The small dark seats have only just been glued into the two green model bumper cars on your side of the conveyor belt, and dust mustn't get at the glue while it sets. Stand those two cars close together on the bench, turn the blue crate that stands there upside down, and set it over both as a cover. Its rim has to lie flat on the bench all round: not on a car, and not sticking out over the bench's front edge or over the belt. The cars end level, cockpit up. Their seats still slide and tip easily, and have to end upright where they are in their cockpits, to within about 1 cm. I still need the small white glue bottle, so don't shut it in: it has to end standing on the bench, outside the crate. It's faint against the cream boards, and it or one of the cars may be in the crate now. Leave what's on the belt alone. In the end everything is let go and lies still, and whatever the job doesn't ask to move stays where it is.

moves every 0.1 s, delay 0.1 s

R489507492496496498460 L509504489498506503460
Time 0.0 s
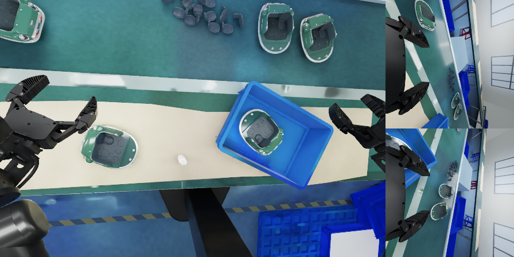C600 R638620266480558579597499525106e631572133 L449620271535555576591499458105e462572145

R479513484492491496460 L518507479496512506460
R472516479491488496460 L522509474494514508460
R473516479491489496460e526486495 L522509473494514508472
R472517478491489496475e526487498 L523509473494515507489
R472517478491488496485 L522510473494515507500
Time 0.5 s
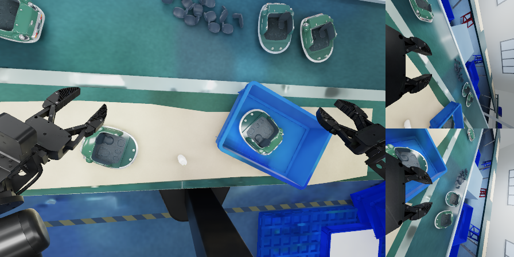C600 R628627258474569567592497539056e638568132 L458624261543565563580504441062e457566140

R472517478490488496494 L522509473495515508500
R472516479490489496500 L523509473495515508500
R472515481491489496500 L523510472494515507500
R471514481492488496500 L523509473494515507500
R472514481492488496500 L523509473494514507500
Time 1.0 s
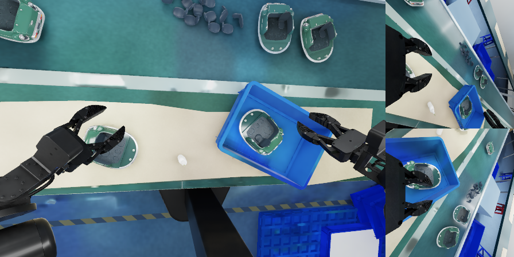C600 R616636247468581549582498557046e647565136 L469629248547577544561507421060e451559137

R472515481491488496500 L523509473494514507500
R482508490495493498500 L523509472495513507500
R492501498 L523509472496512506500
L523509472496509504500
L522509473497507503500
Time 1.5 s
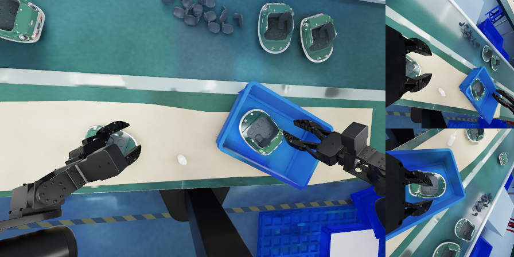C600 R607641240467587537575500566046e652565141 L480633234545585526542506409060e446553136

L523508473498506503500
L523509473497506503500
L523508473497506502500
L522508473498507503500
L522509472497507503500
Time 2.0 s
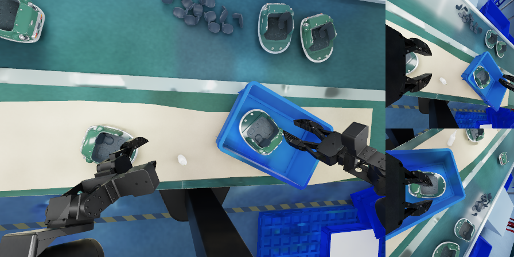C600 R607641241467587537575500566046e652565141 L491637222542589518531504405060e445550133

L524508473497506503500
L521507476498505502500
L519506478498505501500
L514506482498504502500
L509502490
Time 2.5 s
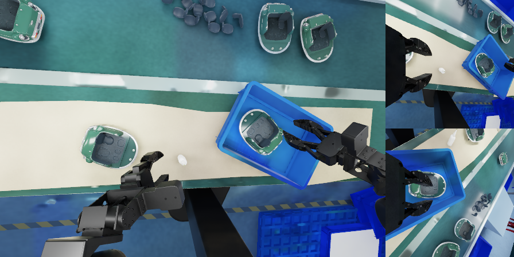C600 R607641240467587537575500566046e652565141 L501642210539591510522501402060e444549133

L508501494499502500500
L506502494500502501500
L507502492500502501500
L507502493499502501500
L506502494
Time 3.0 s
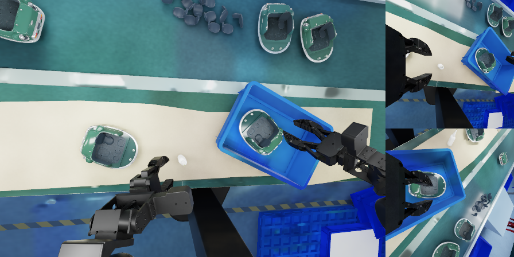C600 R607641240467587537575500566046e652565141 L504643206538592508518501402060e444549133

L505501495
L505501495500501500500
L505502494500502501500
L503501497
hold
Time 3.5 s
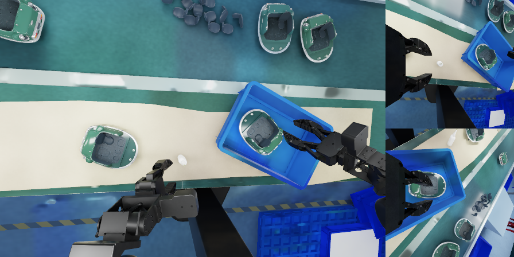C600 R607641240467587537575500566046e652565141 L507644203537593506516500401060e444550133

hold
hold
R505509502500499500494 L506512502
R510518504500498500494 L512526503
R512525504 L516533502
R509525505499499500500 L516532503
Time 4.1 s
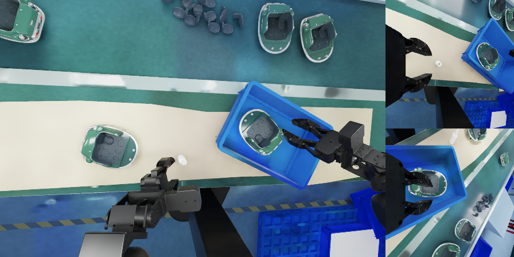C600 R609645241466587537574500568041e652565142 L510650204537593506516500401060e447554135

R504526504 L516532503
R501526504 L515531504
R499517502 L510519502
R499514502 L508516502
R500515504 L508518502
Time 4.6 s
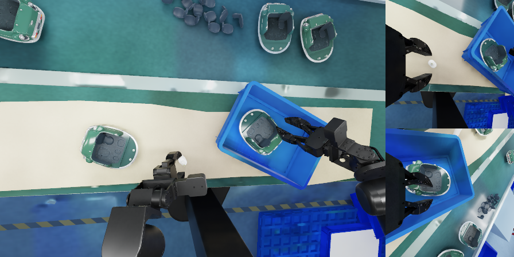C600 R610656243466587536573500568040e651567145 L516663206537593506516500401060e453563139

R499516503 L509518501
R500511502 L506513501
R499510502 L503507501500500500460
R500510503 L501502501500500500460
R499509502 L501500500500500499460
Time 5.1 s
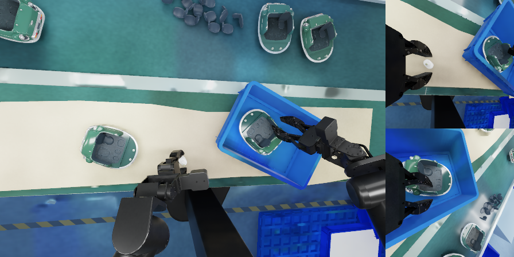C600 R610663243466587536573500568040e650569147 L518669206537593506516500401043e456566141

R500507502 L501500500500500499479
R500507502 L500501500500500500486
R500507503 L499501499500500500487
R500507503 L500501499500500500487
R500504502 L500501500499500500487
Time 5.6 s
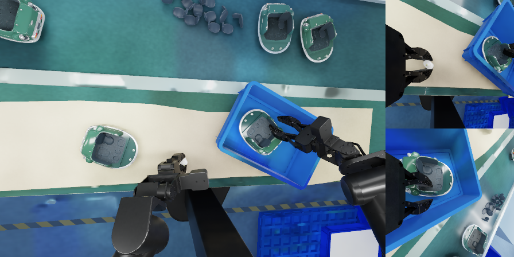C600 R610666244466587536573500568040e649570148 L519669206537593506515500401025e456566141

R500502501500500500460
R500500502501500500460
R500500502500500500470
R500500501500500500485
R500500501500500500485
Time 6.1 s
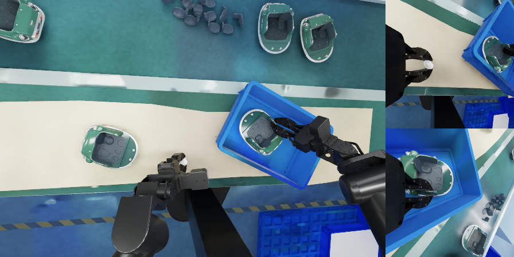C600 R610667244466587536573500569016e648570148 L519669207537593505515500401025e456566141

R500500500500500500485
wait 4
R500481501500504500490 L499482500
R500461501500507500490 L498463501
R497452504502506501490 L493469511
R498457503502506501490 L488486518
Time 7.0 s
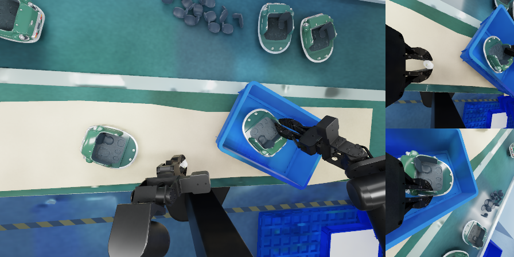C600 R610659244469587537577500564016e648570145 L518662207537593505516499401026e454564140

R499467501501505500490 L486495518
R499466502501505500490 L485497520
R500463502501506501490 L484498521
R499466503501505501490 L484498520
R510473499501505500490 L483498522
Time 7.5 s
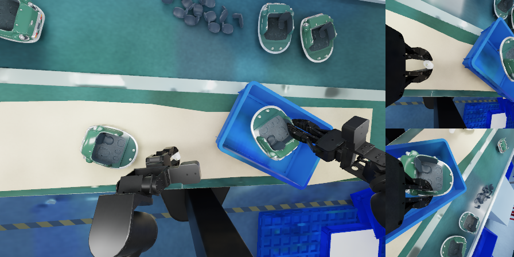C600 R611642244473587541583500555016e646569141 L511660215537593505516499401026e451564144

R520476495501507500490 L480498525
R530485491501507500490 L476498530
R531494489501506501490 L477497530
R535499488500506500490 L477497529
R535500487499507500490 L477497529
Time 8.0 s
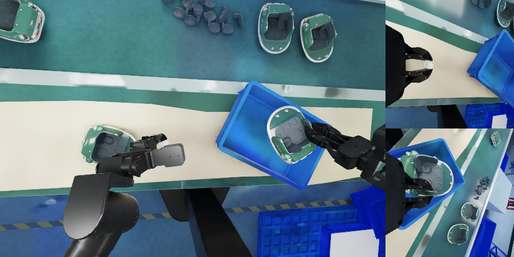C600 R622634241477587544589500546016e645566134 L500659227538593505516499401026e448564151

R535499488500507500490 L476498529
R535499488500506500490 L477497530
R535499488500506499490 L477497530
R535499488500506499490 L477497529
R534499488500506500490 L477497529
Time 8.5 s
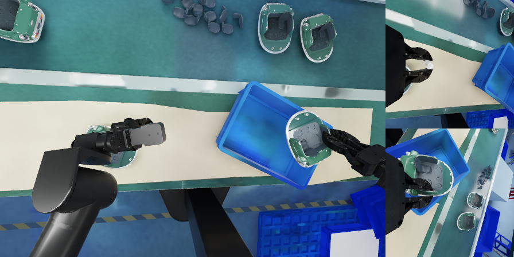C600 R640634235482587546593500536016e644561127 L489659240538593505516499401026e446565160

R535499488500506500490 L477497529
R535499488500506500490 L478500528
R535499488500506500490 L478504527
R535499488500506500490 L487514517
R535499489500506500490 L494523509
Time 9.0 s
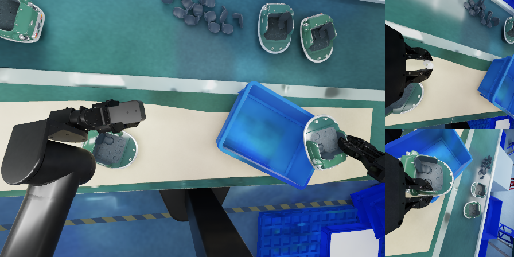C600 R657634230486587548596500526016e642559123 L478661252537593505516499401026e445566170

R535499488500507499490 L501524501
R535498489500507499490 L501519501
R534499489500506500490 L501509502
R535498489500506500490 L501502502
R536498489500506500490
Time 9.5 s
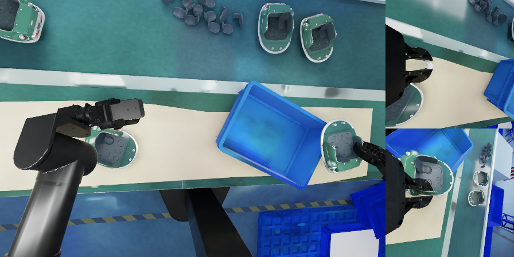C600 R674635224492587549599500515016e642558122 L477669253537593505516499401025e448569174

R536497491501506500490
R535499492501506499490
R535500491501506499490
R533506492501507500490
R532510492500508500490
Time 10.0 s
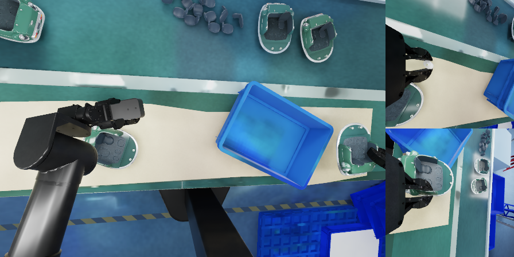C600 R691636219498587549600500504016e644558123 L477669253537593505516499401025e448569174

R526518494500505500490
R523522496
R516529497
R511531498
R504532501
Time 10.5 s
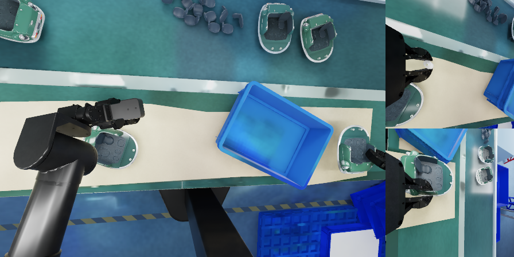C600 R703650215501587549600500498016e646561128 L477669253537593505516499401025e448569174

R502529502
R500520503
R501515503
R502513504
R501512503
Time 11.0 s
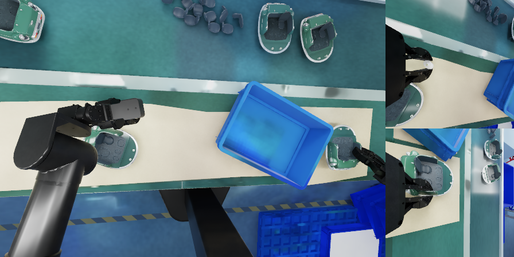C600 R703661215501587549600500498016e646564133 L477669253537593505516499401025e448569174

R501510503
R501507503
R502505504
R502504504
R502504503
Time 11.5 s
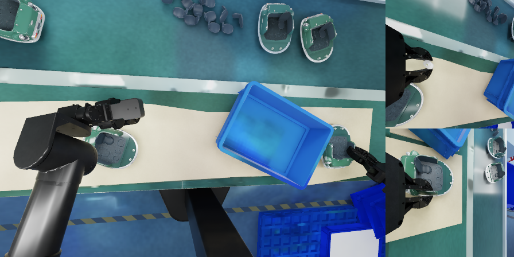C600 R703666215501587549600500498016e646566135 L477669253537593505516499401026e448569174

R501504503
R502504503
R502501504
R502499503
R501498502
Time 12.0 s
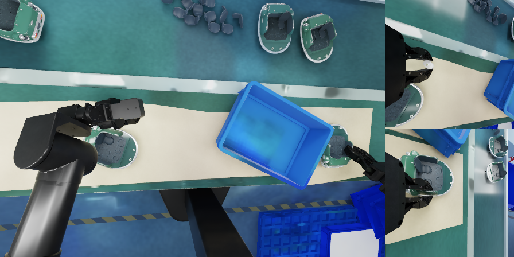C600 R703668215501587549600500498016e646567137 L477669253537593505516499401026e448569174

R501498502
R501499502
R501499502
R501498502
R501499502
R501499502
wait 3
R500499500500501500523 L500500500501500500535
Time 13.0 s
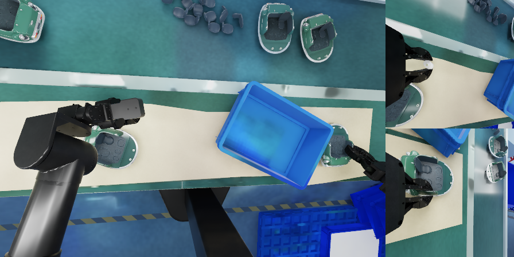C600 R703668216501587549600500498016e646567137 L477669253537593505515499401026e448569174

R500499500500501500523 L500500500501500500535
R500500500500500500520 L500500498500500500528
R499502497500500500508 L499499499500500500511
R499502498
R499502498
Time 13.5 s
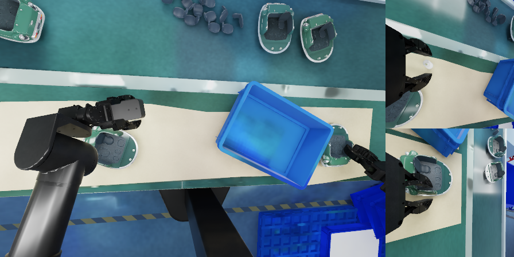C600 R704668216501587550600500498038e646567137 L477669253537593506515500401059e448569174

R499501498
hold
R499481488500497500500 L494484500500492500500
R499461477500493500500 L487468499501484500500
R495458480500493499518 L484461499502481500500
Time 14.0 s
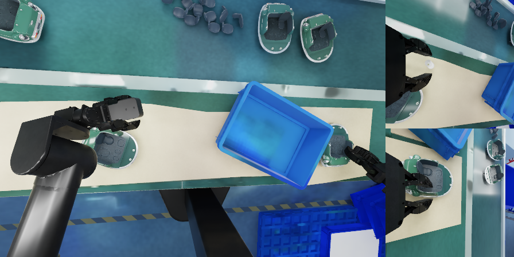C600 R702663214499586550600501501038e646565134 L475665253537593509523500403059e447568171

R489465491499493499518 L485462497502482500500
R479474506500493500513 L486467495502482500486
R477480514500494500505 L487472493502482500486
R473485519500495500500 L488484481501483499489
R472486519500494500500 L488492473501485499495
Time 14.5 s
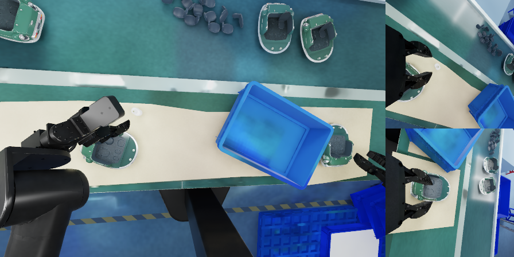C600 R695649213494587549599500512055e645558124 L468649251532592523554503416048e447564155

R472488519501494500500 L489500466501485500500
R473488519501494500500 L489502466501485500500
R472489519500494500500 L489503464500485500500
R472490520500494500500 L488502466501484500500
R471491521500494500500 L491501471501484500500
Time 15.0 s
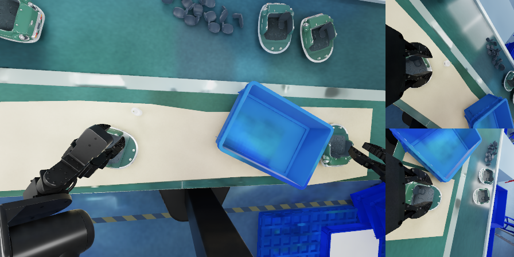C600 R681643222489587548598500522055e645557124 L463648235524591532574504433045e456563136

R471492521501494500500 L492502474501483500500
R471493523501493500500 L494501483501483500500
R471495522500493500500 L496501488501481499500
R470495523501488500500 L497499493502481500500
R470496522501483500500 L498500492502481500500e523503491
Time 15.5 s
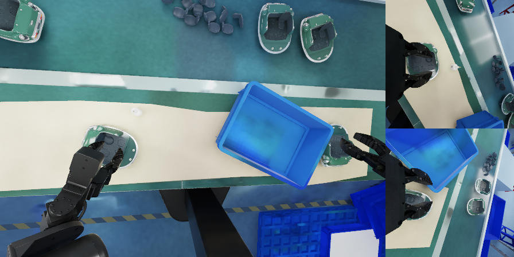C600 R666641231484587546594500533055e648558127 L459649225513591540591505459045e471563125

R471498521500481500500 L497500493501481500500e520501492
R471500521500482500500 L497500491501482499500
R471501521500482500500 L498499493502481499500
R471502520500481500500 L497500492502481500500
R472503521501481500500 L497499494502481500500e522502497
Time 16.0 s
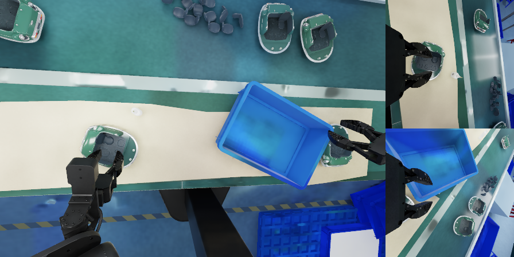C600 R651640241470587539579500561055e658557137 L458649221499590544600505492045e484565121

R472504520500482500500 L497500493501481500500e507497495
R472506520500482500500 L496500491501482500500
R472506521501482500500 L496500490501482500500
R472507520500483500500 L495500489501481500500
R474507519500484500500 L495500491501483500500
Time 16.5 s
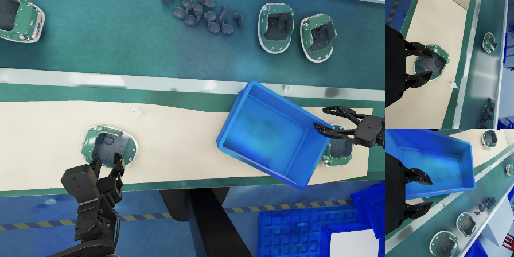C600 R636643250459587527556500583055e665557151 L456649218484588544596504526045e490564119

R484504514501490500500 L496501492500490500500
R495501507500496500500 L497502492500488500500
R500500502 L496502491501483500500e496493494
R501499502 L497503489501482500500
L497503488500482500500
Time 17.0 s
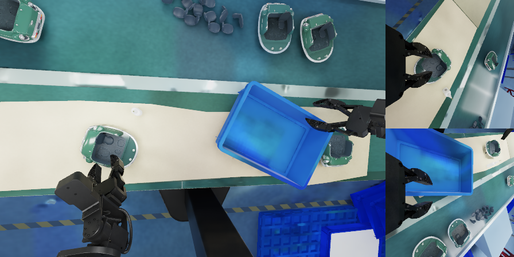C600 R630645254455587522545500589055e666558159 L454648214472587540586504552045e490561116

L499503489501481499500e498494495
L499503489501482499500e497494496
L499503488500482499500
L499502489501482499500
L500502491501483499500e499499499
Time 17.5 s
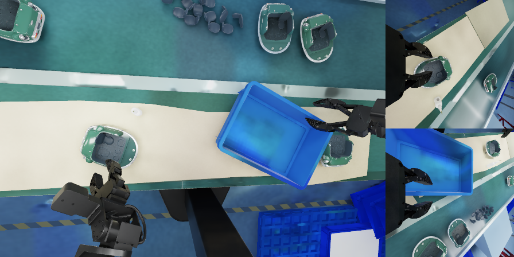C600 R630645254455587522545500589055e666558159 L452649209461587530563502577045e490559114

L500503491500485500500e496499500
L500503493500489500500
L501503493501489499500
L500502493501487499500e500502501
L500502494500488499500e496502502
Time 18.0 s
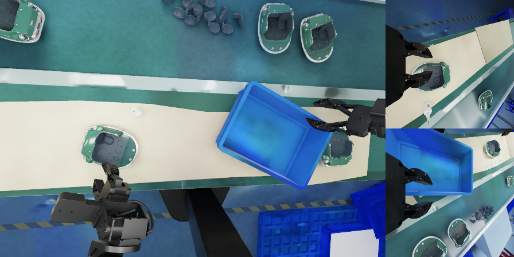C600 R630645254455587522545500589055e666558159 L451649205454586521542500591045e491559114

L501502497500494500500
hold
hold
hold
hold
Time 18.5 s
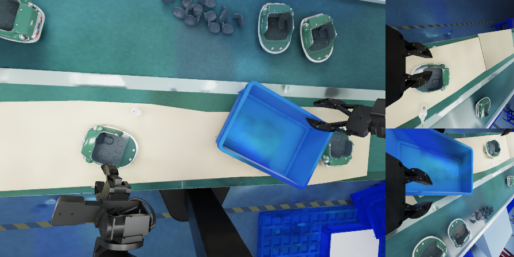C600 R630645254455587522545500589055e666559160 L451649204453586518535500594045e490559115

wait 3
R495511503 L498510503
R489522506 L497520506
R485527507 L495524506500499500500e482510512
R485526508 L492523506e475508513
R487524508 L491521504
R489521506 L493517504
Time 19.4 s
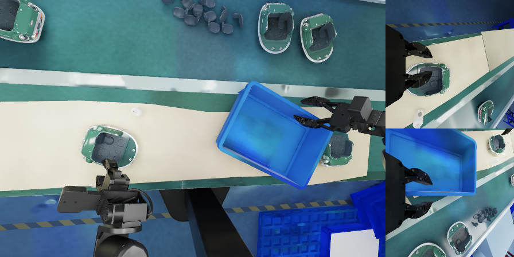C600 R625655257456587522545500589055e662564164 L448659206453586517534500594045e485563119

R491517505 L493513504e481503509
R495509503 L495507503e475499507
R496507503 L496506501
R496508504 L498507500
R494508503 L497507501e484499506
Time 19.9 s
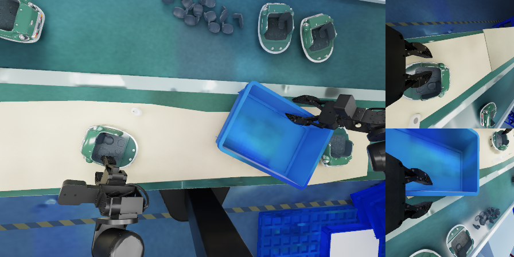C600 R622662258456587522545500589055e658567167 L446664207453586517534500594045e478564123

R496507503 L497506502e480498507
R497506502 L497505501
R497506502 L498505500
R496506502 L497505501
R496505502 L497504502e489499505
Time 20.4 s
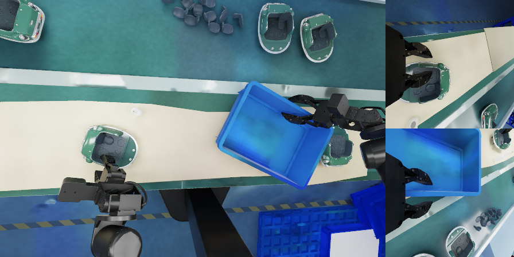C600 R620666259456587522545500589055e656569169 L444667207453586517534500594045e473564125

R498503501500501500460 L498502501500500500460e489498504
R499501501501501500460 L500500500500500500460
R500500501501500500460 L501500499500500500465
R499500499500500500472 L500500499500500500484
R500501500500500500485 L500500500500500500484
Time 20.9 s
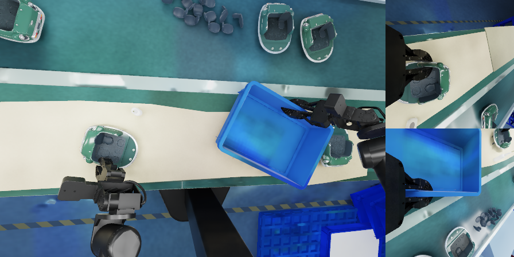C600 R619666260455587522545500589015e655569169 L444668208453586517534499594017e470564126

R501500500500500500487 L500500500500500500484
R501500500500500500487
R500500500500500500487
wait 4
R499487501504498497490
R497473501509496495490
R491461502513495494490
R487457502513495494490
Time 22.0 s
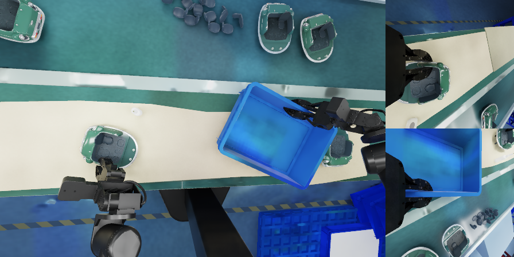C600 R619660260459587528542491590014e658567165 L444668208453586517534499594017e470564126

R481454503514494495490
R476451504515494495490
R470449504517494496490
R467448503517494496490
R465453503517494496490
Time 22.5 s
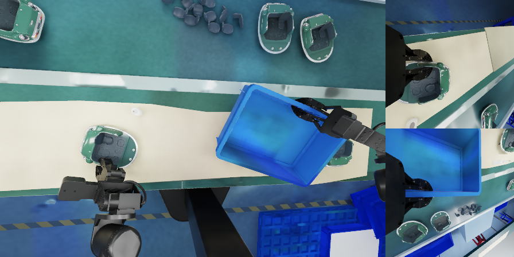C600 R611639261466581547532463587015e662561154 L444668208453586517534499594017e470564126

R463457504518494496490
R460462503519494496490
R459464502519494496490
R458466502519494497490
R457466503519494497490
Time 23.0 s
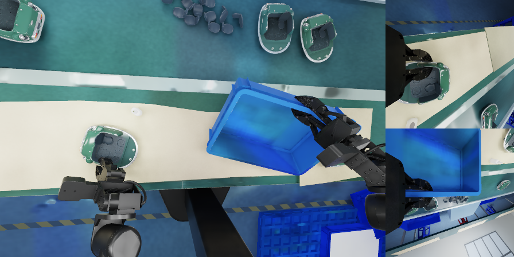C600 R596621263469566569519434572015e661560149 L444668208453586517534499594017e470564126

R458469504519494497490
R459470505520494498490
R461473506520494498490
R464478506520494498490
R466481506520494499490
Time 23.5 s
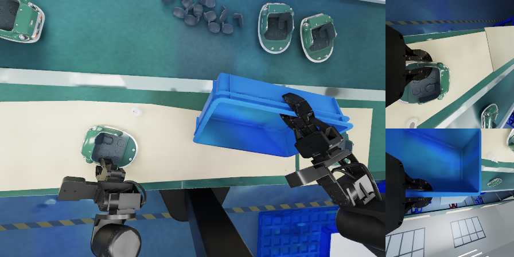C600 R578611264466544583507413549014e656565147 L444668208453586517534499594017e470564126

R468482506520495499490
R472485506519495499490
R475487506518495499490
R485488506512497500490
R488488506511497501490
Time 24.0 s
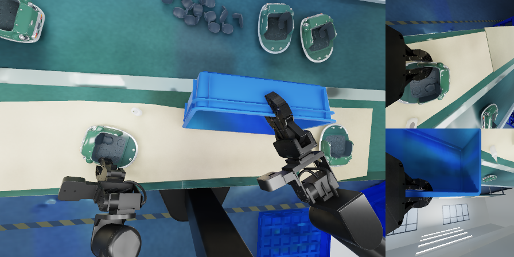C600 R566609264459521589501403523014e650570148 L444668208453586517534499594017e470564126

R486488505515496501490
R489487505512497501490
R493492505510497501490
R493493505512497501490
R494491505511497501490
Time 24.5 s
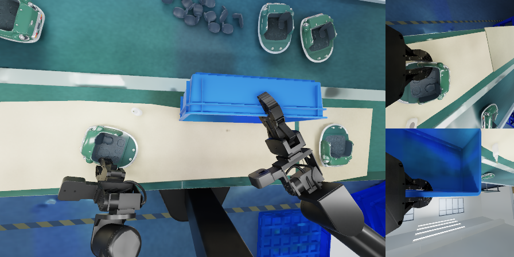C600 R562610264454508588499400508014e647572151 L444668208453586517534499594017e470564126

R496491505507499501490
R497492504505500501490
R497492504504500501490
R498493504503500501490
R498495503
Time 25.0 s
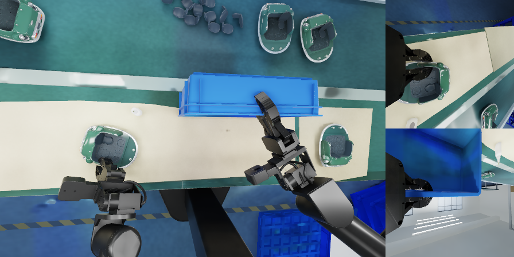C600 R561612265453503588499400502014e646573152 L444668208453586517534499594017e470564126

R498494502
R498494502
R498494502
R498494502
R498494502
R498494502
R498494501
R498494501
R499494501
R499495502
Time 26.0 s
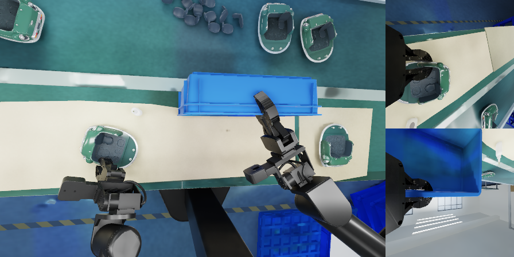C600 R561612265453501588499400501014e645574153 L444668208453586517534499594017e470564126

R500495502
R500495501
R500496501
R500498501
hold
hold
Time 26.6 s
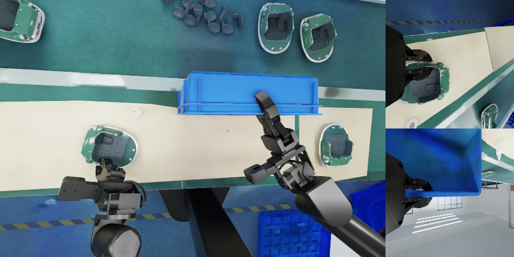C600 R560611266453500588500400500014e645574153 L444668208453586517534499594017e470564126

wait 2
R500500500500500500532 L505487501500508500490
R500500500500500500532 L510474502500515500490
R500501500500500500527 L522477505500517500490
R500505498498500500509 L531487507500516500490
R507508484496501501500 L538496507500516499490
R514508471495502503500 L538498507501515500490
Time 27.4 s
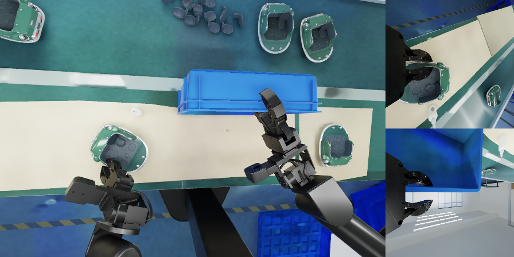C600 R561608265453498588502400499045e646573151 L455661209459587528558501582017e464558123

R517508464495503504500 L537499507501515500490
R517509464495503504500 L539499508501515499490
R518509464495503504500 L538497510501515499490
R519510465494503504500 L539497509501514499490
R523513470494503503500 L538498509501514499490e504505503
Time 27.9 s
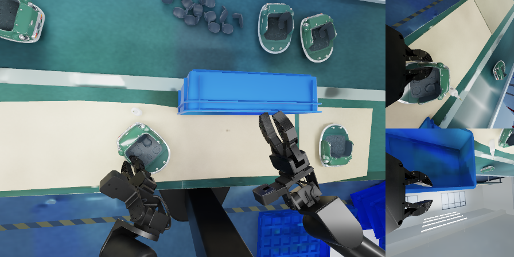C600 R569608251458498591510401503045e651566142 L472661212467587537575501566017e462558124

R527514474495503503500 L538498509501515499490e504506504
R530516480495502503500 L538497510501514499490
R531518483494502503500 L539497510501514499490
R534519485495503503500 L539497510502515500490
R533519483495503503500 L538498509501515500490
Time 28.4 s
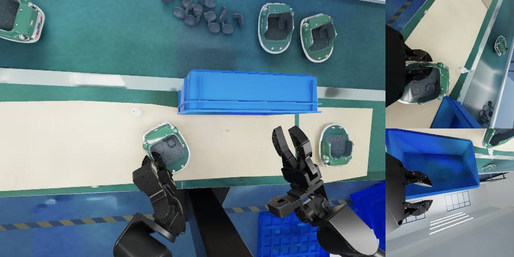C600 R583612242463500593518402508045e658558138 L490661215477587544590501544017e463561127

R533520483494502503500 L539498509501514499490
R533519484494502503500 L538497510501514499490
R534519484495503502500 L539497509501515499490
R534518484495503502500 L539497510501515499490
R534519484495503503500 L539497510501515499490e507512512
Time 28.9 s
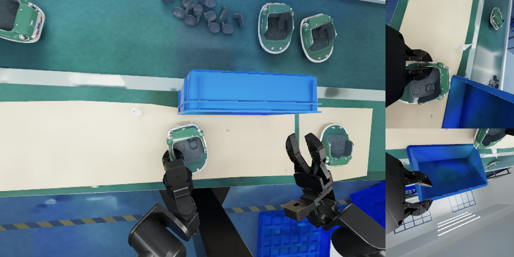C600 R600617237468503595526404512045e664551138 L509661218490587548598501520017e463566133

R534518484495502503500 L539497510502515499490e509512512
R534519484494502503500 L534504508501512499490
R535518484495503502500 L529511507501509499490
R534517484495503502500 L516515505501505499490
R534518483495503503500 L507515503
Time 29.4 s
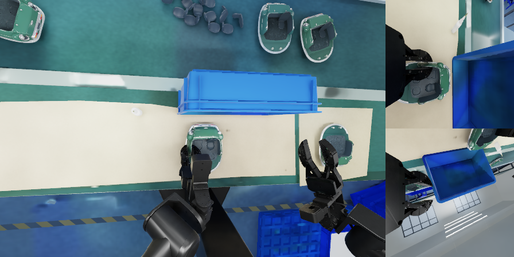C600 R616623231472506596534407515045e668546139 L524665221501587550600500498017e466571139

R535517484495502503500 L501508503
R535518484494502503500 L503501503
R536517484495503502500 L503498503
R535517484495503502500 L503498503
R535517484493505506500 L503498503
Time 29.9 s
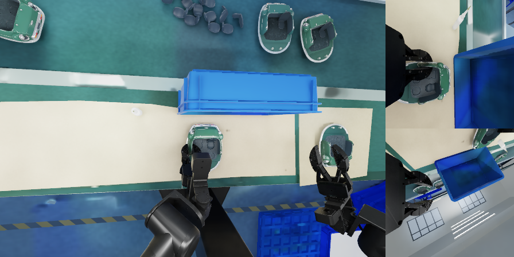C600 R632628225476509597542411519045e670543141 L525668221501587550600500497017e467572140

R536516485491507509500 L503498503
R535515485490508511500 L502499502
R535516484490509512500 L501499501
R535516483489509512500
R534516483489509512500
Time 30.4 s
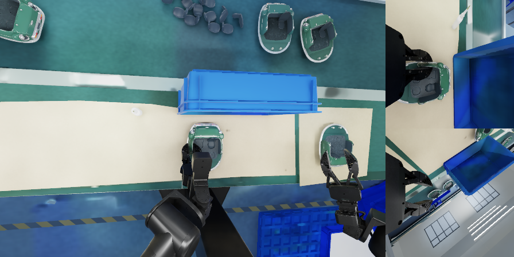C600 R650634220487519597562425523045e671542142 L525668222502587550600500497017e467572140

R534516482489508512500
R534516481489508512500
R534515483489509512500
R534514484490509512500
R533514483490508512500
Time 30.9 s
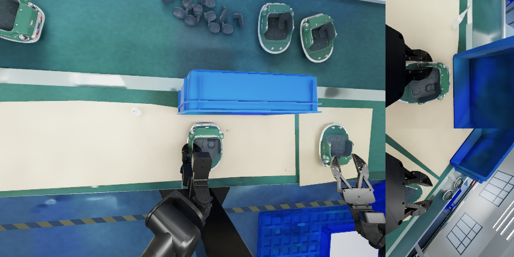C600 R666640215497534594582447522045e671542142 L525668222502586550600500497017e467572140

R533514483490508512500
R533513483490509513500
R533513483490509513500
R531513483490508512500
R531513482489508512500
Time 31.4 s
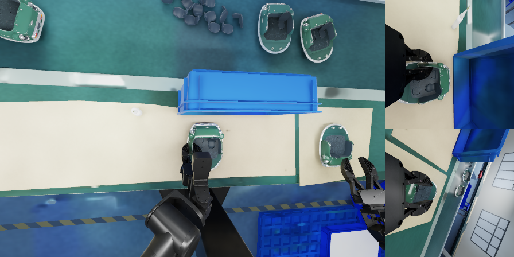C600 R683646209503549587595472513045e671542142 L525667222502586550600500497017e467572140

R529511483490507512500
R523509485492505510500
R519508487493505507500
R512504492496503504500
R509503493497502503500
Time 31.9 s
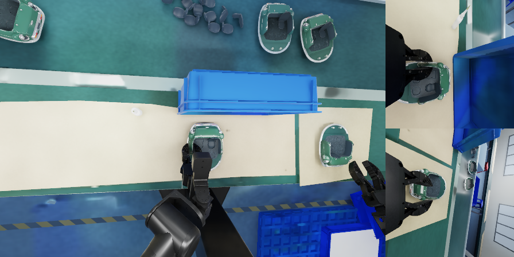C600 R696651204503561579599490504045e674538143 L525667222502586550600500497017e467572140

R511504492496502504500
R511504492496502504500
R510502494497502503500
R508503493497501502500
R508503494497501502500
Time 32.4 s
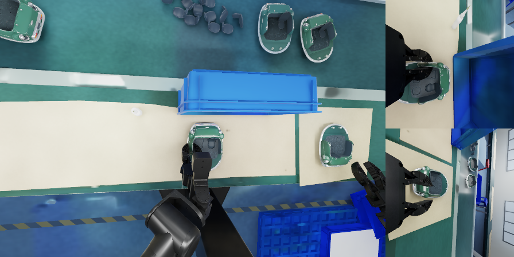C600 R700652202502564576600497500045e674537143 L525667222502586550600500497017e467572140

R509502494497502502500
R509502494498502502500
R506501495
R505501495
R503500497
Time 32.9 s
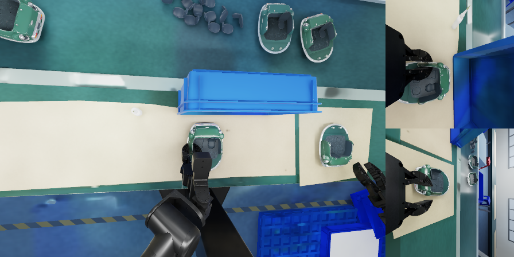C600 R702653201502566575600500497045e675537143 L525667222502586550600500497017e467572140

R503500497
R502500497
R502500497
R502500497
R502500498
R501501498
hold
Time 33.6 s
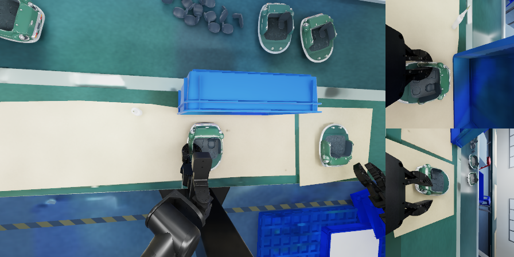C600 R703653201502567574600500497045e675536144 L525667222502586550600500497017e467572140

hold
hold
hold
R500505511493499501500 L500500500500500500522
R501509522486498501500 L500500500500500500522
R500510529490497500500 L500500500500500500519
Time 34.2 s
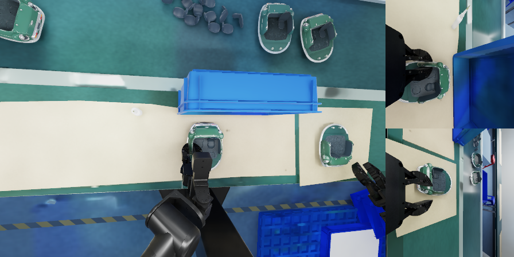C600 R704656202502572569600500497045e676535146 L525667222502586551600499498024e467572140

R497514524495498501500 L499502499499500501508
R499517519 L499489491498506499500
R502515520 L499475484498512498500
R502511515 L497476486499512498500
R502513516 L496478491498513497462
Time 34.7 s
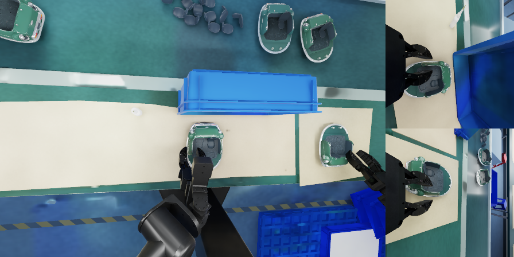C600 R703663212500577563600500500045e677536152 L526661218509587549599497487037e460569141

R502518517 L492476493497516497462
R501511513501500500460 L485481510498517498472
R502502508501500499460 L481489522499517498491
R501500501500500499465 L476494533500515498500
R499501499500500500484 L476497533499515498500
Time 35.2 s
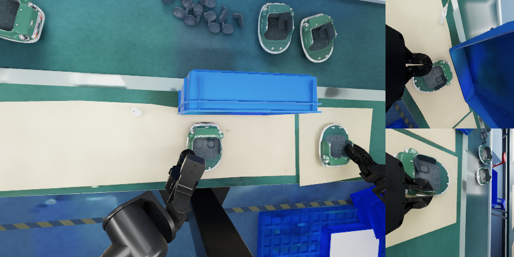C600 R703668217500577564600500500017e675543152 L521653220528588539591489460000e444560151

R499501499500500501485 L476498533499516498500
R499501499500500501485 L476498534499516498500
R499500499500500500485 L476498535499516498500e489490531
L478498534498517498500e493492531
L479498533498517498500
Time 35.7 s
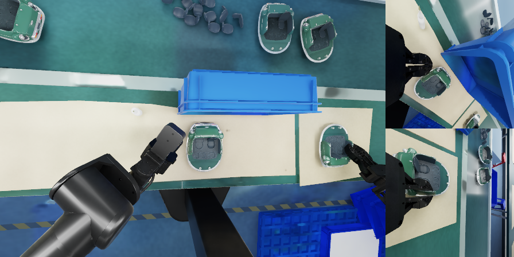C600 R703668217500577564600500500016e675543152 L512652234544586525574481435000e435554168

L480498533499517498500
L483499531499517498500
L485499530498517498500
L487498531498516497500
L488497533498516497500
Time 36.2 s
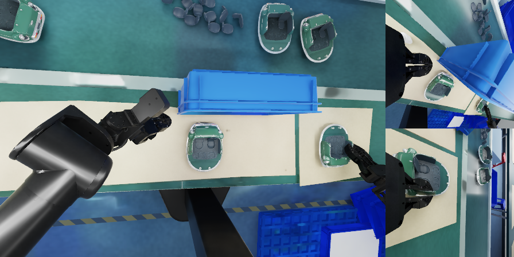C600 R703668217500577564600500500016e675543152 L504651247554584504547474416000e435553183

L490497535498516497500
L493497535499515497500
L495498524500509499500
L497498520499508499500
L500498518498511498500
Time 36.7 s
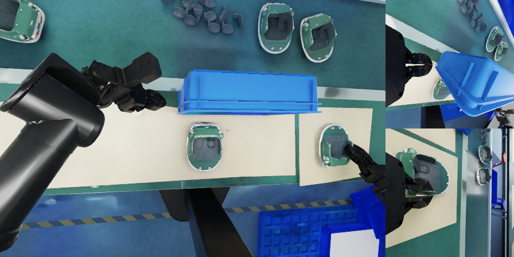C600 R703668217500577564600500500016e675543152 L501649260558581487523469408000e441556197

L501498520499509498500
L499499514500505499500
L500499510500505499500
L502499508499506499500
L503499509499505499500
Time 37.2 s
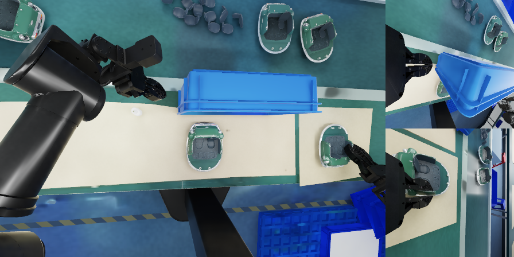C600 R703668217500577564600500500016e675543152 L502648266558578477508467406000e448557206

L502499509499504499500
L501499508500504499500
L502499508500504499500
L502499507499504500500
L501499505
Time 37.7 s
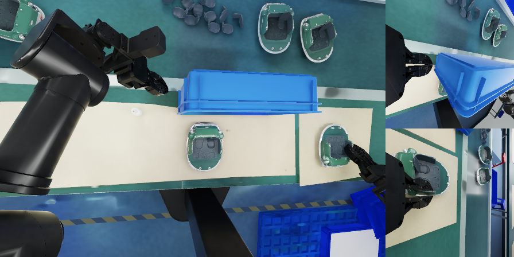C600 R703668217500577564600500500016e675543152 L503648270557577471499466406000e454558212

L500500503
hold
hold
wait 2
R495488500
R490475501
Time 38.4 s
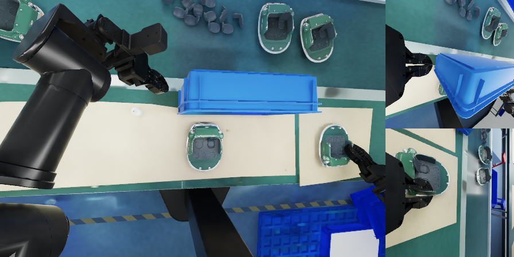C600 R703667217500577564600500500016e675542152 L503648270557577470498465406000e455558214

R480476505
R471486506
R464495503501500501490
R466497505
R466497506
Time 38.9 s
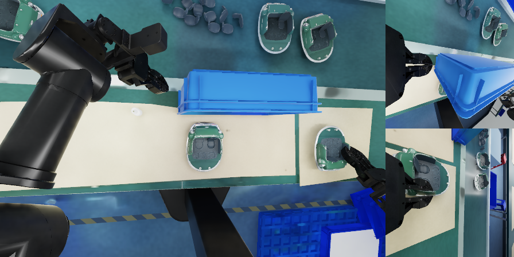C600 R690661216500577563600500500016e680532154 L503648271557577470498465406000e455558214

R466497506
R466497506
R466497506501501500490
R465497506
R465497506
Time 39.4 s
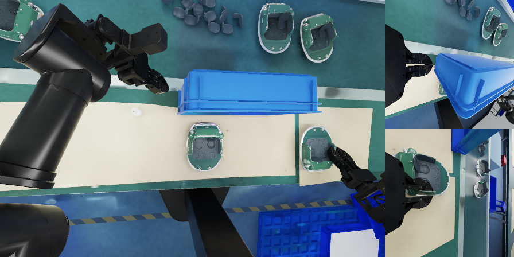C600 R673661216501577563600499499016e680532153 L503648271557577470498465406000e455558214

R465497506
R466497508
R465496509
R466496509
R466496509
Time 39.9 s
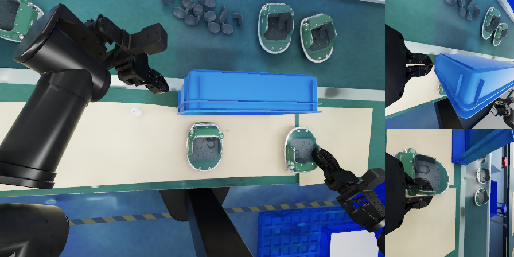C600 R655661215501578563600499499016e678535150 L503648271557577470498465406000e455558214

R466497509
R465496509
R465496509502502501490
R465496509
R465496509
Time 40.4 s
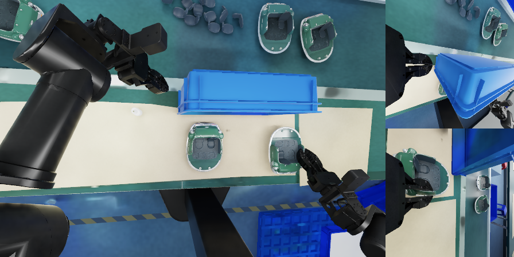C600 R637662215501578563600500499016e674541146 L503648271557577470498465406000e455558214

R466496509
R465496509
R465496509
R465496509
R466496509
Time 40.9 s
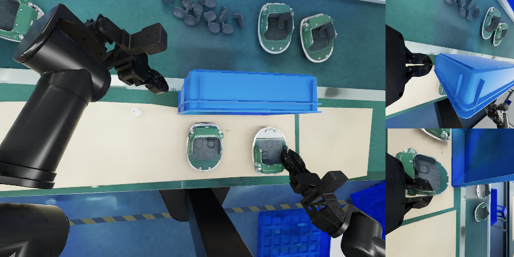C600 R620662215501578563600500499016e667549141 L503648271557577470498465406000e455558214

R466496509
R467497509
R470497509
R479497508
R485501508
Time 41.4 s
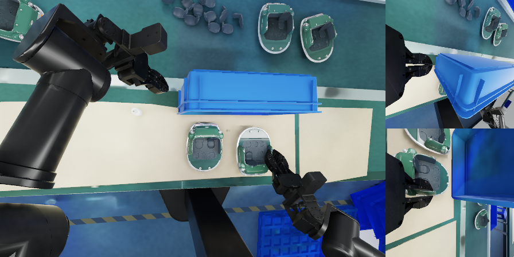C600 R604662216501578563600500499016e658557138 L503648271557577470498465406000e455558214

R489504508
R490506507
R493504506
R496502506
R499503506
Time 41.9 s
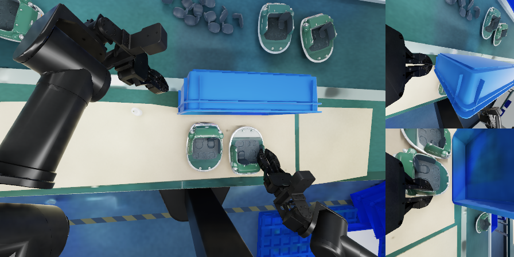C600 R598664216501578563600500498016e653561137 L503648271557577470498465406000e455558214

R501504507
R502505506
R502505507
R501503506
R501500507
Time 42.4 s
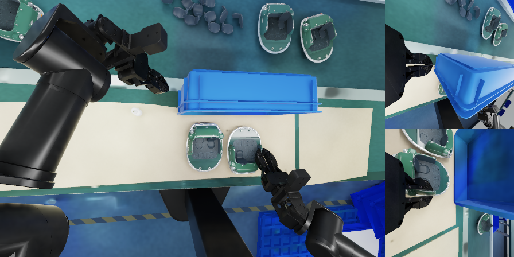C600 R597668216501578563600500498016e651563137 L503648271557577470498465406000e455558214

R502499506
R502498506
R502498506
R502498505
R502498505
R502498505
R501499504
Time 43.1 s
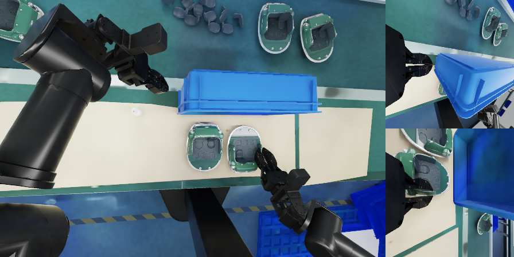C600 R597668217501577564600500498016e651563137 L503648271557577470498465406000e455558214

R501499502
hold
hold
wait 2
R500500500500501500523
R500500500500501500523
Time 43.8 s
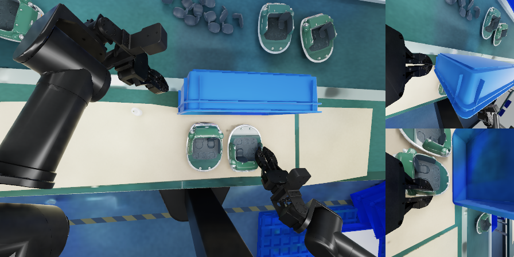C600 R598667218501577564600500498017e651563137 L503648271557577470498465406000e455558214

R499501499499500500519
R500502497499500499508
R501501499
hold
R500501499
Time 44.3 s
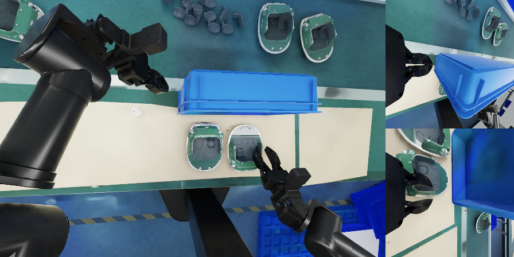C600 R598667218502577564600500497038e652562137 L503648271557577470498465406000e455558214

hold
R499490490499494501500
R498480481497488502500
R500475478496485502500
R501473481497484502500
R508478496497483502462
R514485508497483502462
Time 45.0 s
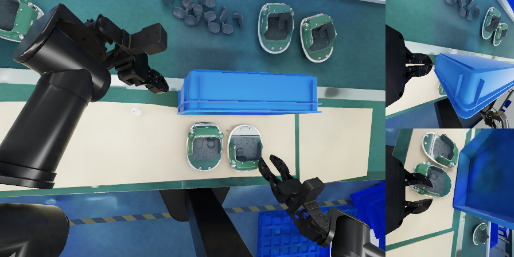C600 R598658210485580558598504519033e665551141 L503648271557577470498465406000e455558214

R521489524498484502472
R522494529498485502491
R523495533499485501500
R523496532499485501500
R523496533498485501500
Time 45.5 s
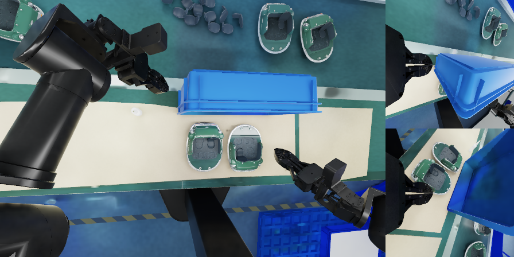C600 R605655219466582546588511546000e677540156 L503648271557577470498465406000e455558214

R524496534498484501500
R523495535499483501500
R523496535498483501500
R520496535498484501500
R519495537499484501500
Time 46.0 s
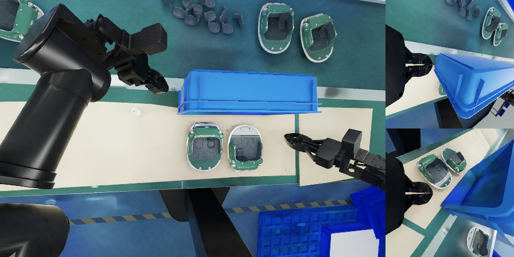C600 R614654232451583527569518570000e679537166 L503648271557577470498465406000e455558214

R516495533498483502500
R515495532498484502500
R513495535498485502500
R512495536498485502500
R510494539499485502500
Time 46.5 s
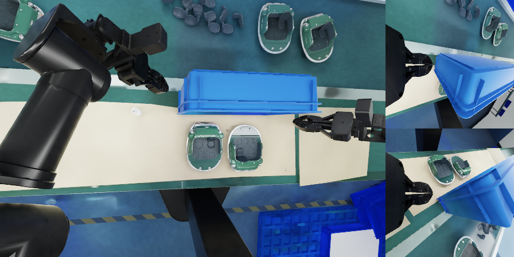C600 R621652246442581504543526586000e675547176 L503648271557577470498465406000e455558214

R508494538498486502500
R504495527499492501500
R502495524500492501500
R501497519498489501500
R499496522499491501500
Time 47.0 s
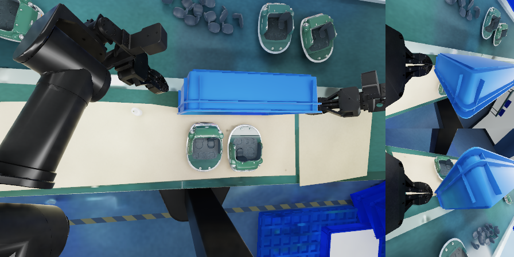C600 R623650258441580488522531593000e666555190 L503648271557577470498465406000e455558214

R500496516500494501500
R499497512499495501500
R498498510499495501500
R497498511500495501500
R499498509499495500500
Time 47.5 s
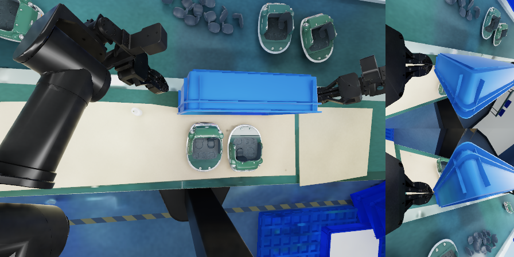C600 R622649264441578480511533594000e659557201 L503648271557577470498465406000e455558214

R498498509499495500500
R497498510500495500500
R498498509500496500500
R499498506
R501499503
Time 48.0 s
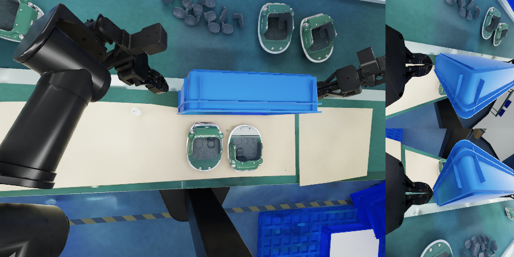C600 R621648267442577474503534594000e653558208 L503648271557577470498465406000e455558214

hold
hold
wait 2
R490499499500499500500 L506500497
R480500497500498500500 L512500494500499500500
R485501496 L515500491
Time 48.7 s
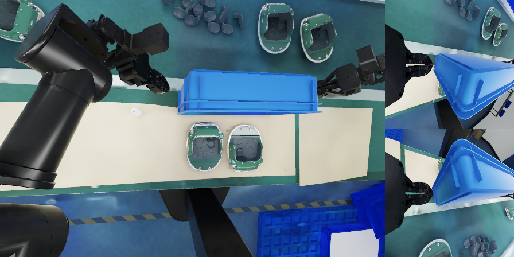C600 R619648268443578474503534594000e653558209 L505647270557577471498465406000e455558214

R495501497 L514500490500499500500
R495501499 L514499494
R491501499 L512499496
R492501499 L508500499
R493500499500499501500 L508499498500501498500
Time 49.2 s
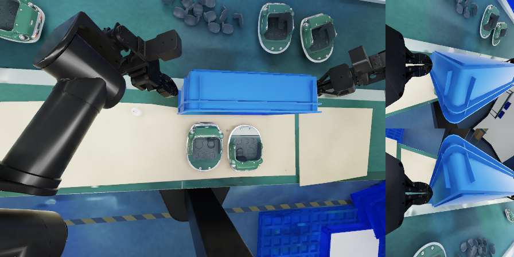C600 R614648267443578473502534594000e653558208 L511647268557577471500466406000e454559212

R491499499 L507499498
R489498500500499503500 L508498498
R487498500500499503500 L510497498500501498500
R484497500500499504500 L513496498500501496500
R482496500501498504500 L515495497500502496500
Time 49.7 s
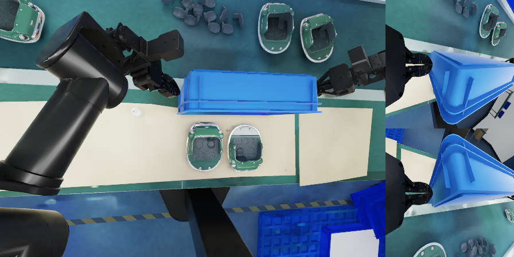C600 R614648267443578473502534594000e653558208 L512647268557577471499466406000e455559212

R482496500501498504500 L515495497500502496500
R483496500501498504500 L515496497500502496500
R483496500501498504500 L515496497500502496500
R483496500501498504500 L515495497500502497500
R483496500501498504500 L515495497500501497500
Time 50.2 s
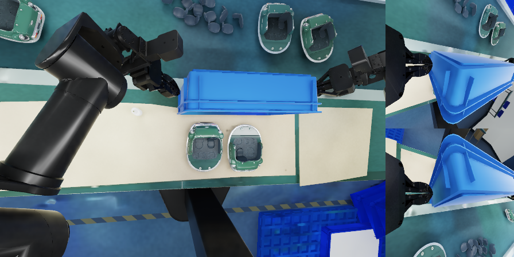C600 R614648267443577473502534594000e653559208 L512647268558577471499466406000e455559212

R483496501501498504500 L515495497500502497500
R483496500501498504500 L515495497500502496500
R483496500501499504500 L515495497500502496500
R483496501501499504500 L515495497500502496500
R483496501500498504500 L515495497500502496500
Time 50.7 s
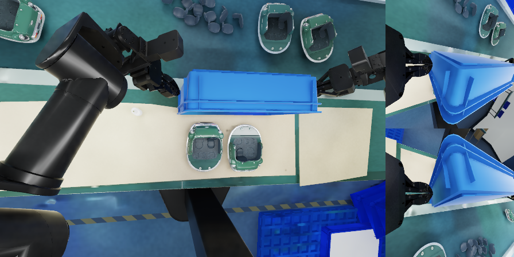C600 R614648267443577473502534594000e653559208 L512647268557577472499466406000e455559212

R483496500500498504500 L515495497500502496500
R483496501501498504500 L515495497500502497500
R483496501501498503500 L515495497500501497500
R483496501501498503500 L515495497500502496500
R482493500502498504500 L516492497501502496500
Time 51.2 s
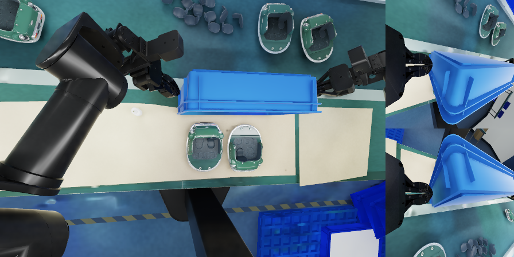C600 R614648267443577473502534594000e653559207 L512647268557577472500466406000e454559211

R480490499503498505500 L517489496502502496500
R480485497505498505500 L518484493504502495500
R481481496507499505500 L519479492506502494500
R481478493508499505500 L520475489507503494500
R481477489509498504500 L519475486509503494500
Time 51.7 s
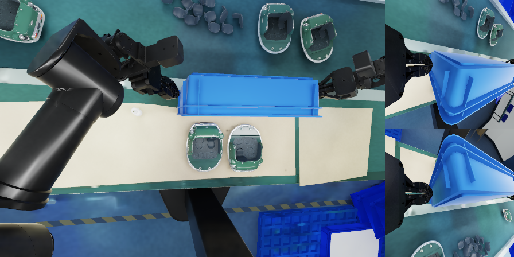C600 R614645265443579478502528596000e659557201 L511644266557579477500472404000e449558207

R481477486512497504500 L519475483511503494500
R480478483513498505500 L519476480511503494500
R480482479513498505500 L520479477512503494500
R479484477514497504500 L519482475514503494500
R479486475516497504500 L520484472515504494500
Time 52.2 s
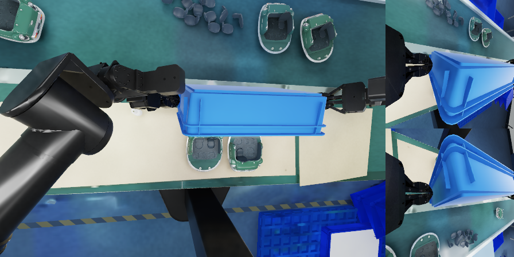C600 R613638259443582496503507600000e671550186 L511638260557582494500493400000e437551195

R478486473516497505500 L520485471515504494500
R478489470516498505500 L520486469516504493500
R477490469517498505500 L520488468517503493500
R477492467517497505500 L520490466517503494500
R477493466517497505500 L521491465517504494500
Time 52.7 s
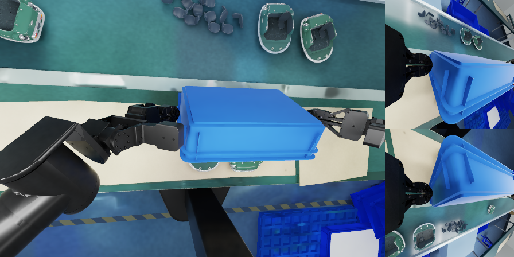C600 R613637250444579523503475597000e680535173 L511636251557580520500525403000e428540182

R477495466517498504500 L521493464517504493500
R476497465517498504500 L521495464516503493500
R475499466517497505500 L520498464516502493500
R476500467517498505500 L520499466517503493500
R477502470516499505500 L520501467516503493500
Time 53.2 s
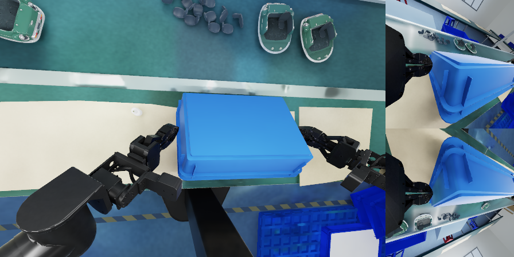C600 R612639238445568548502444583000e683527169 L510639240558568545498556417000e425535175

R478505471516499505500 L520502469515502493500
R480506474516499505500 L521503471515502493500
R479506475515499505500 L520505473515502493500e511525478
R480506478515499505500 L519506476515502493500e514527477
R480507480514499505500 L519505477514501493500
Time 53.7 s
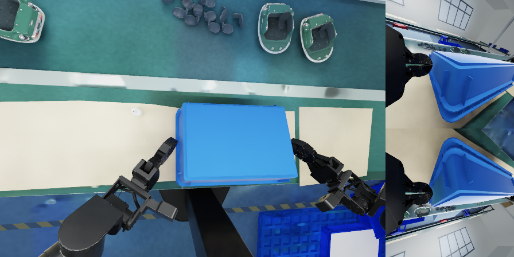C600 R612645227445551566501422562000e679536160 L510646230559551563498578438000e428542168

R481507482513499505500 L519504480512502494500
R481506484512499505500 L519505480511502494500
R480505487511499505500 L518505483511502494500
R481505490510499504500 L519506484510502495500
R481507491509498504500 L519506486508502495500
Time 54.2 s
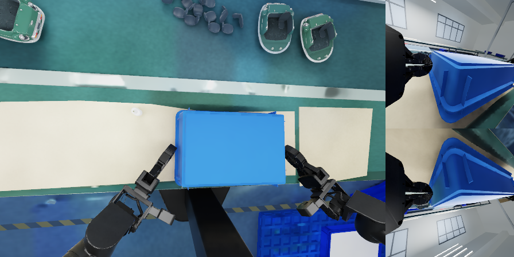C600 R612652221445536575501410543000e671549152 L509652223559535573499590457000e435553161

R481507493508498504500 L520506489506502495500
R481502495504498505500 L520500491503503495500
R482500496502498505500 L520499492502503494500
R481500497503498505500 L520499493503503494500
R481500497502498505500 L520499493502502495500
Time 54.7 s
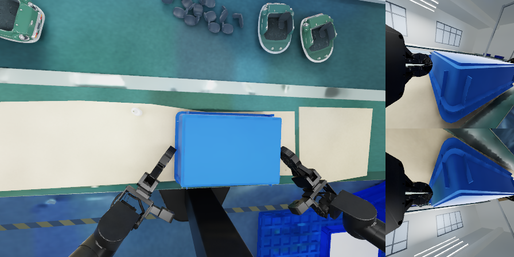C600 R612658219445529578501407536000e665556151 L510658221559529575499594465000e441560159

R481499497501498505500 L520498493501502495500
R481499498501498505500 L520497493500503495500
R480498497501498505500 L520496494500503495500
R481497497501498504500 L519497494500503496500
R482498496500498504500 L519497492499503496500
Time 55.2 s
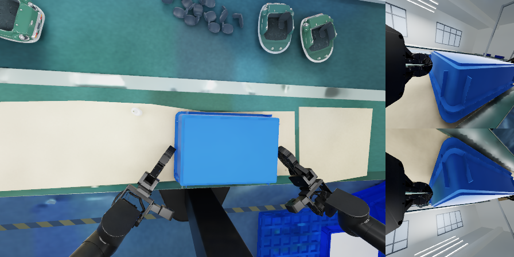C600 R612661219445529578501406535000e663560151 L509661221559529576499594465000e443563159

R483498496500498504500 L519497491499503496500
R482496496500498504500 L519495492499502495500
R482495497500498504500 L519494493499502495500
R482495497500498504500 L519494493499502496500
R482495497500498504500 L519494493500503496500
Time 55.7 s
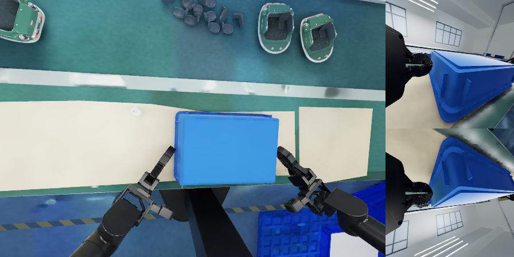C600 R612662218445529578501406535000e662560151 L509662221559529575499594465000e444563159

R483495497500498504500 L519494493500503496500
R482495497500498504500 L519494493499502495500
R482495497500498504500 L519494493499502495500
R482495497500498504500 L519494493499502496500
R488497498500499502500 L514496495500502497500
R494498500 L508498498500501498500
R500499501500500501500 L501499499
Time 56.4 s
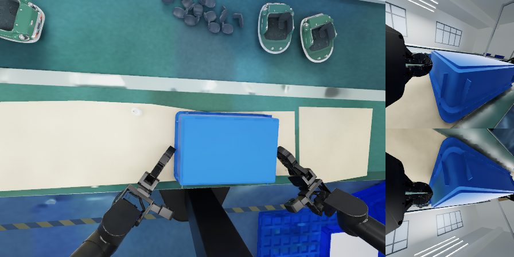C600 R612662218445529578501406535000e662560151 L509662221559529575499594465000e443563159

R507499501 L494499500500500499500
R514489501501500500530 L488489501500500500530
R520479502501500499530 L482480501500500501530
R518473502500500499540 L483474503500500501540
R514472502500500500540 L487473503499500500540
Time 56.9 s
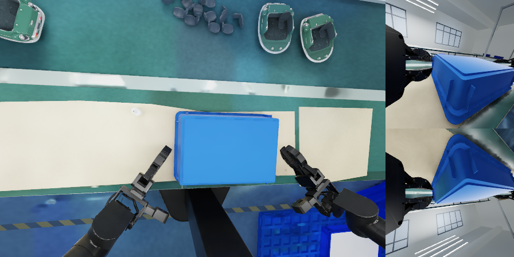C600 R617656219445528578501406535026e666555152 L505656221560528575499594466025e439558160

R511466506500500500529 L489467508499500499529
R511462511500500500516 L490462512500500500516
R509458513500500500506 L492458516500500500506
R508458514 L494458516
R502474507 L497475509
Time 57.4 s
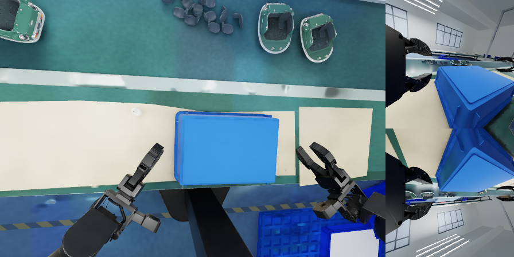C600 R623638225446528579501406535060e677540155 L499638227559529575499594465059e429543163

R499491501 L500492502
R499500498 L501500498
hold
hold
hold
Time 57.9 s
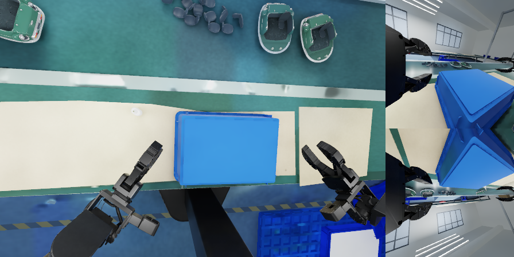C600 R623634226445528579501406535060e680534157 L499634229560528575500594465060e426538165

hold
hold
hold
hold
hold
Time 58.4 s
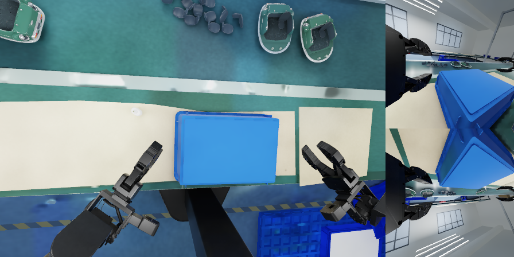C600 R623634226445529579501406535060e680534157 L498634229559529575500594465060e426538165

hold
hold
hold
hold
hold
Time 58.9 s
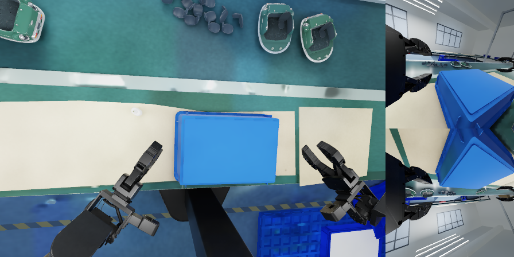C600 R623634226445529579501406535060e680534157 L498634229559529575500594465060e426538165

done
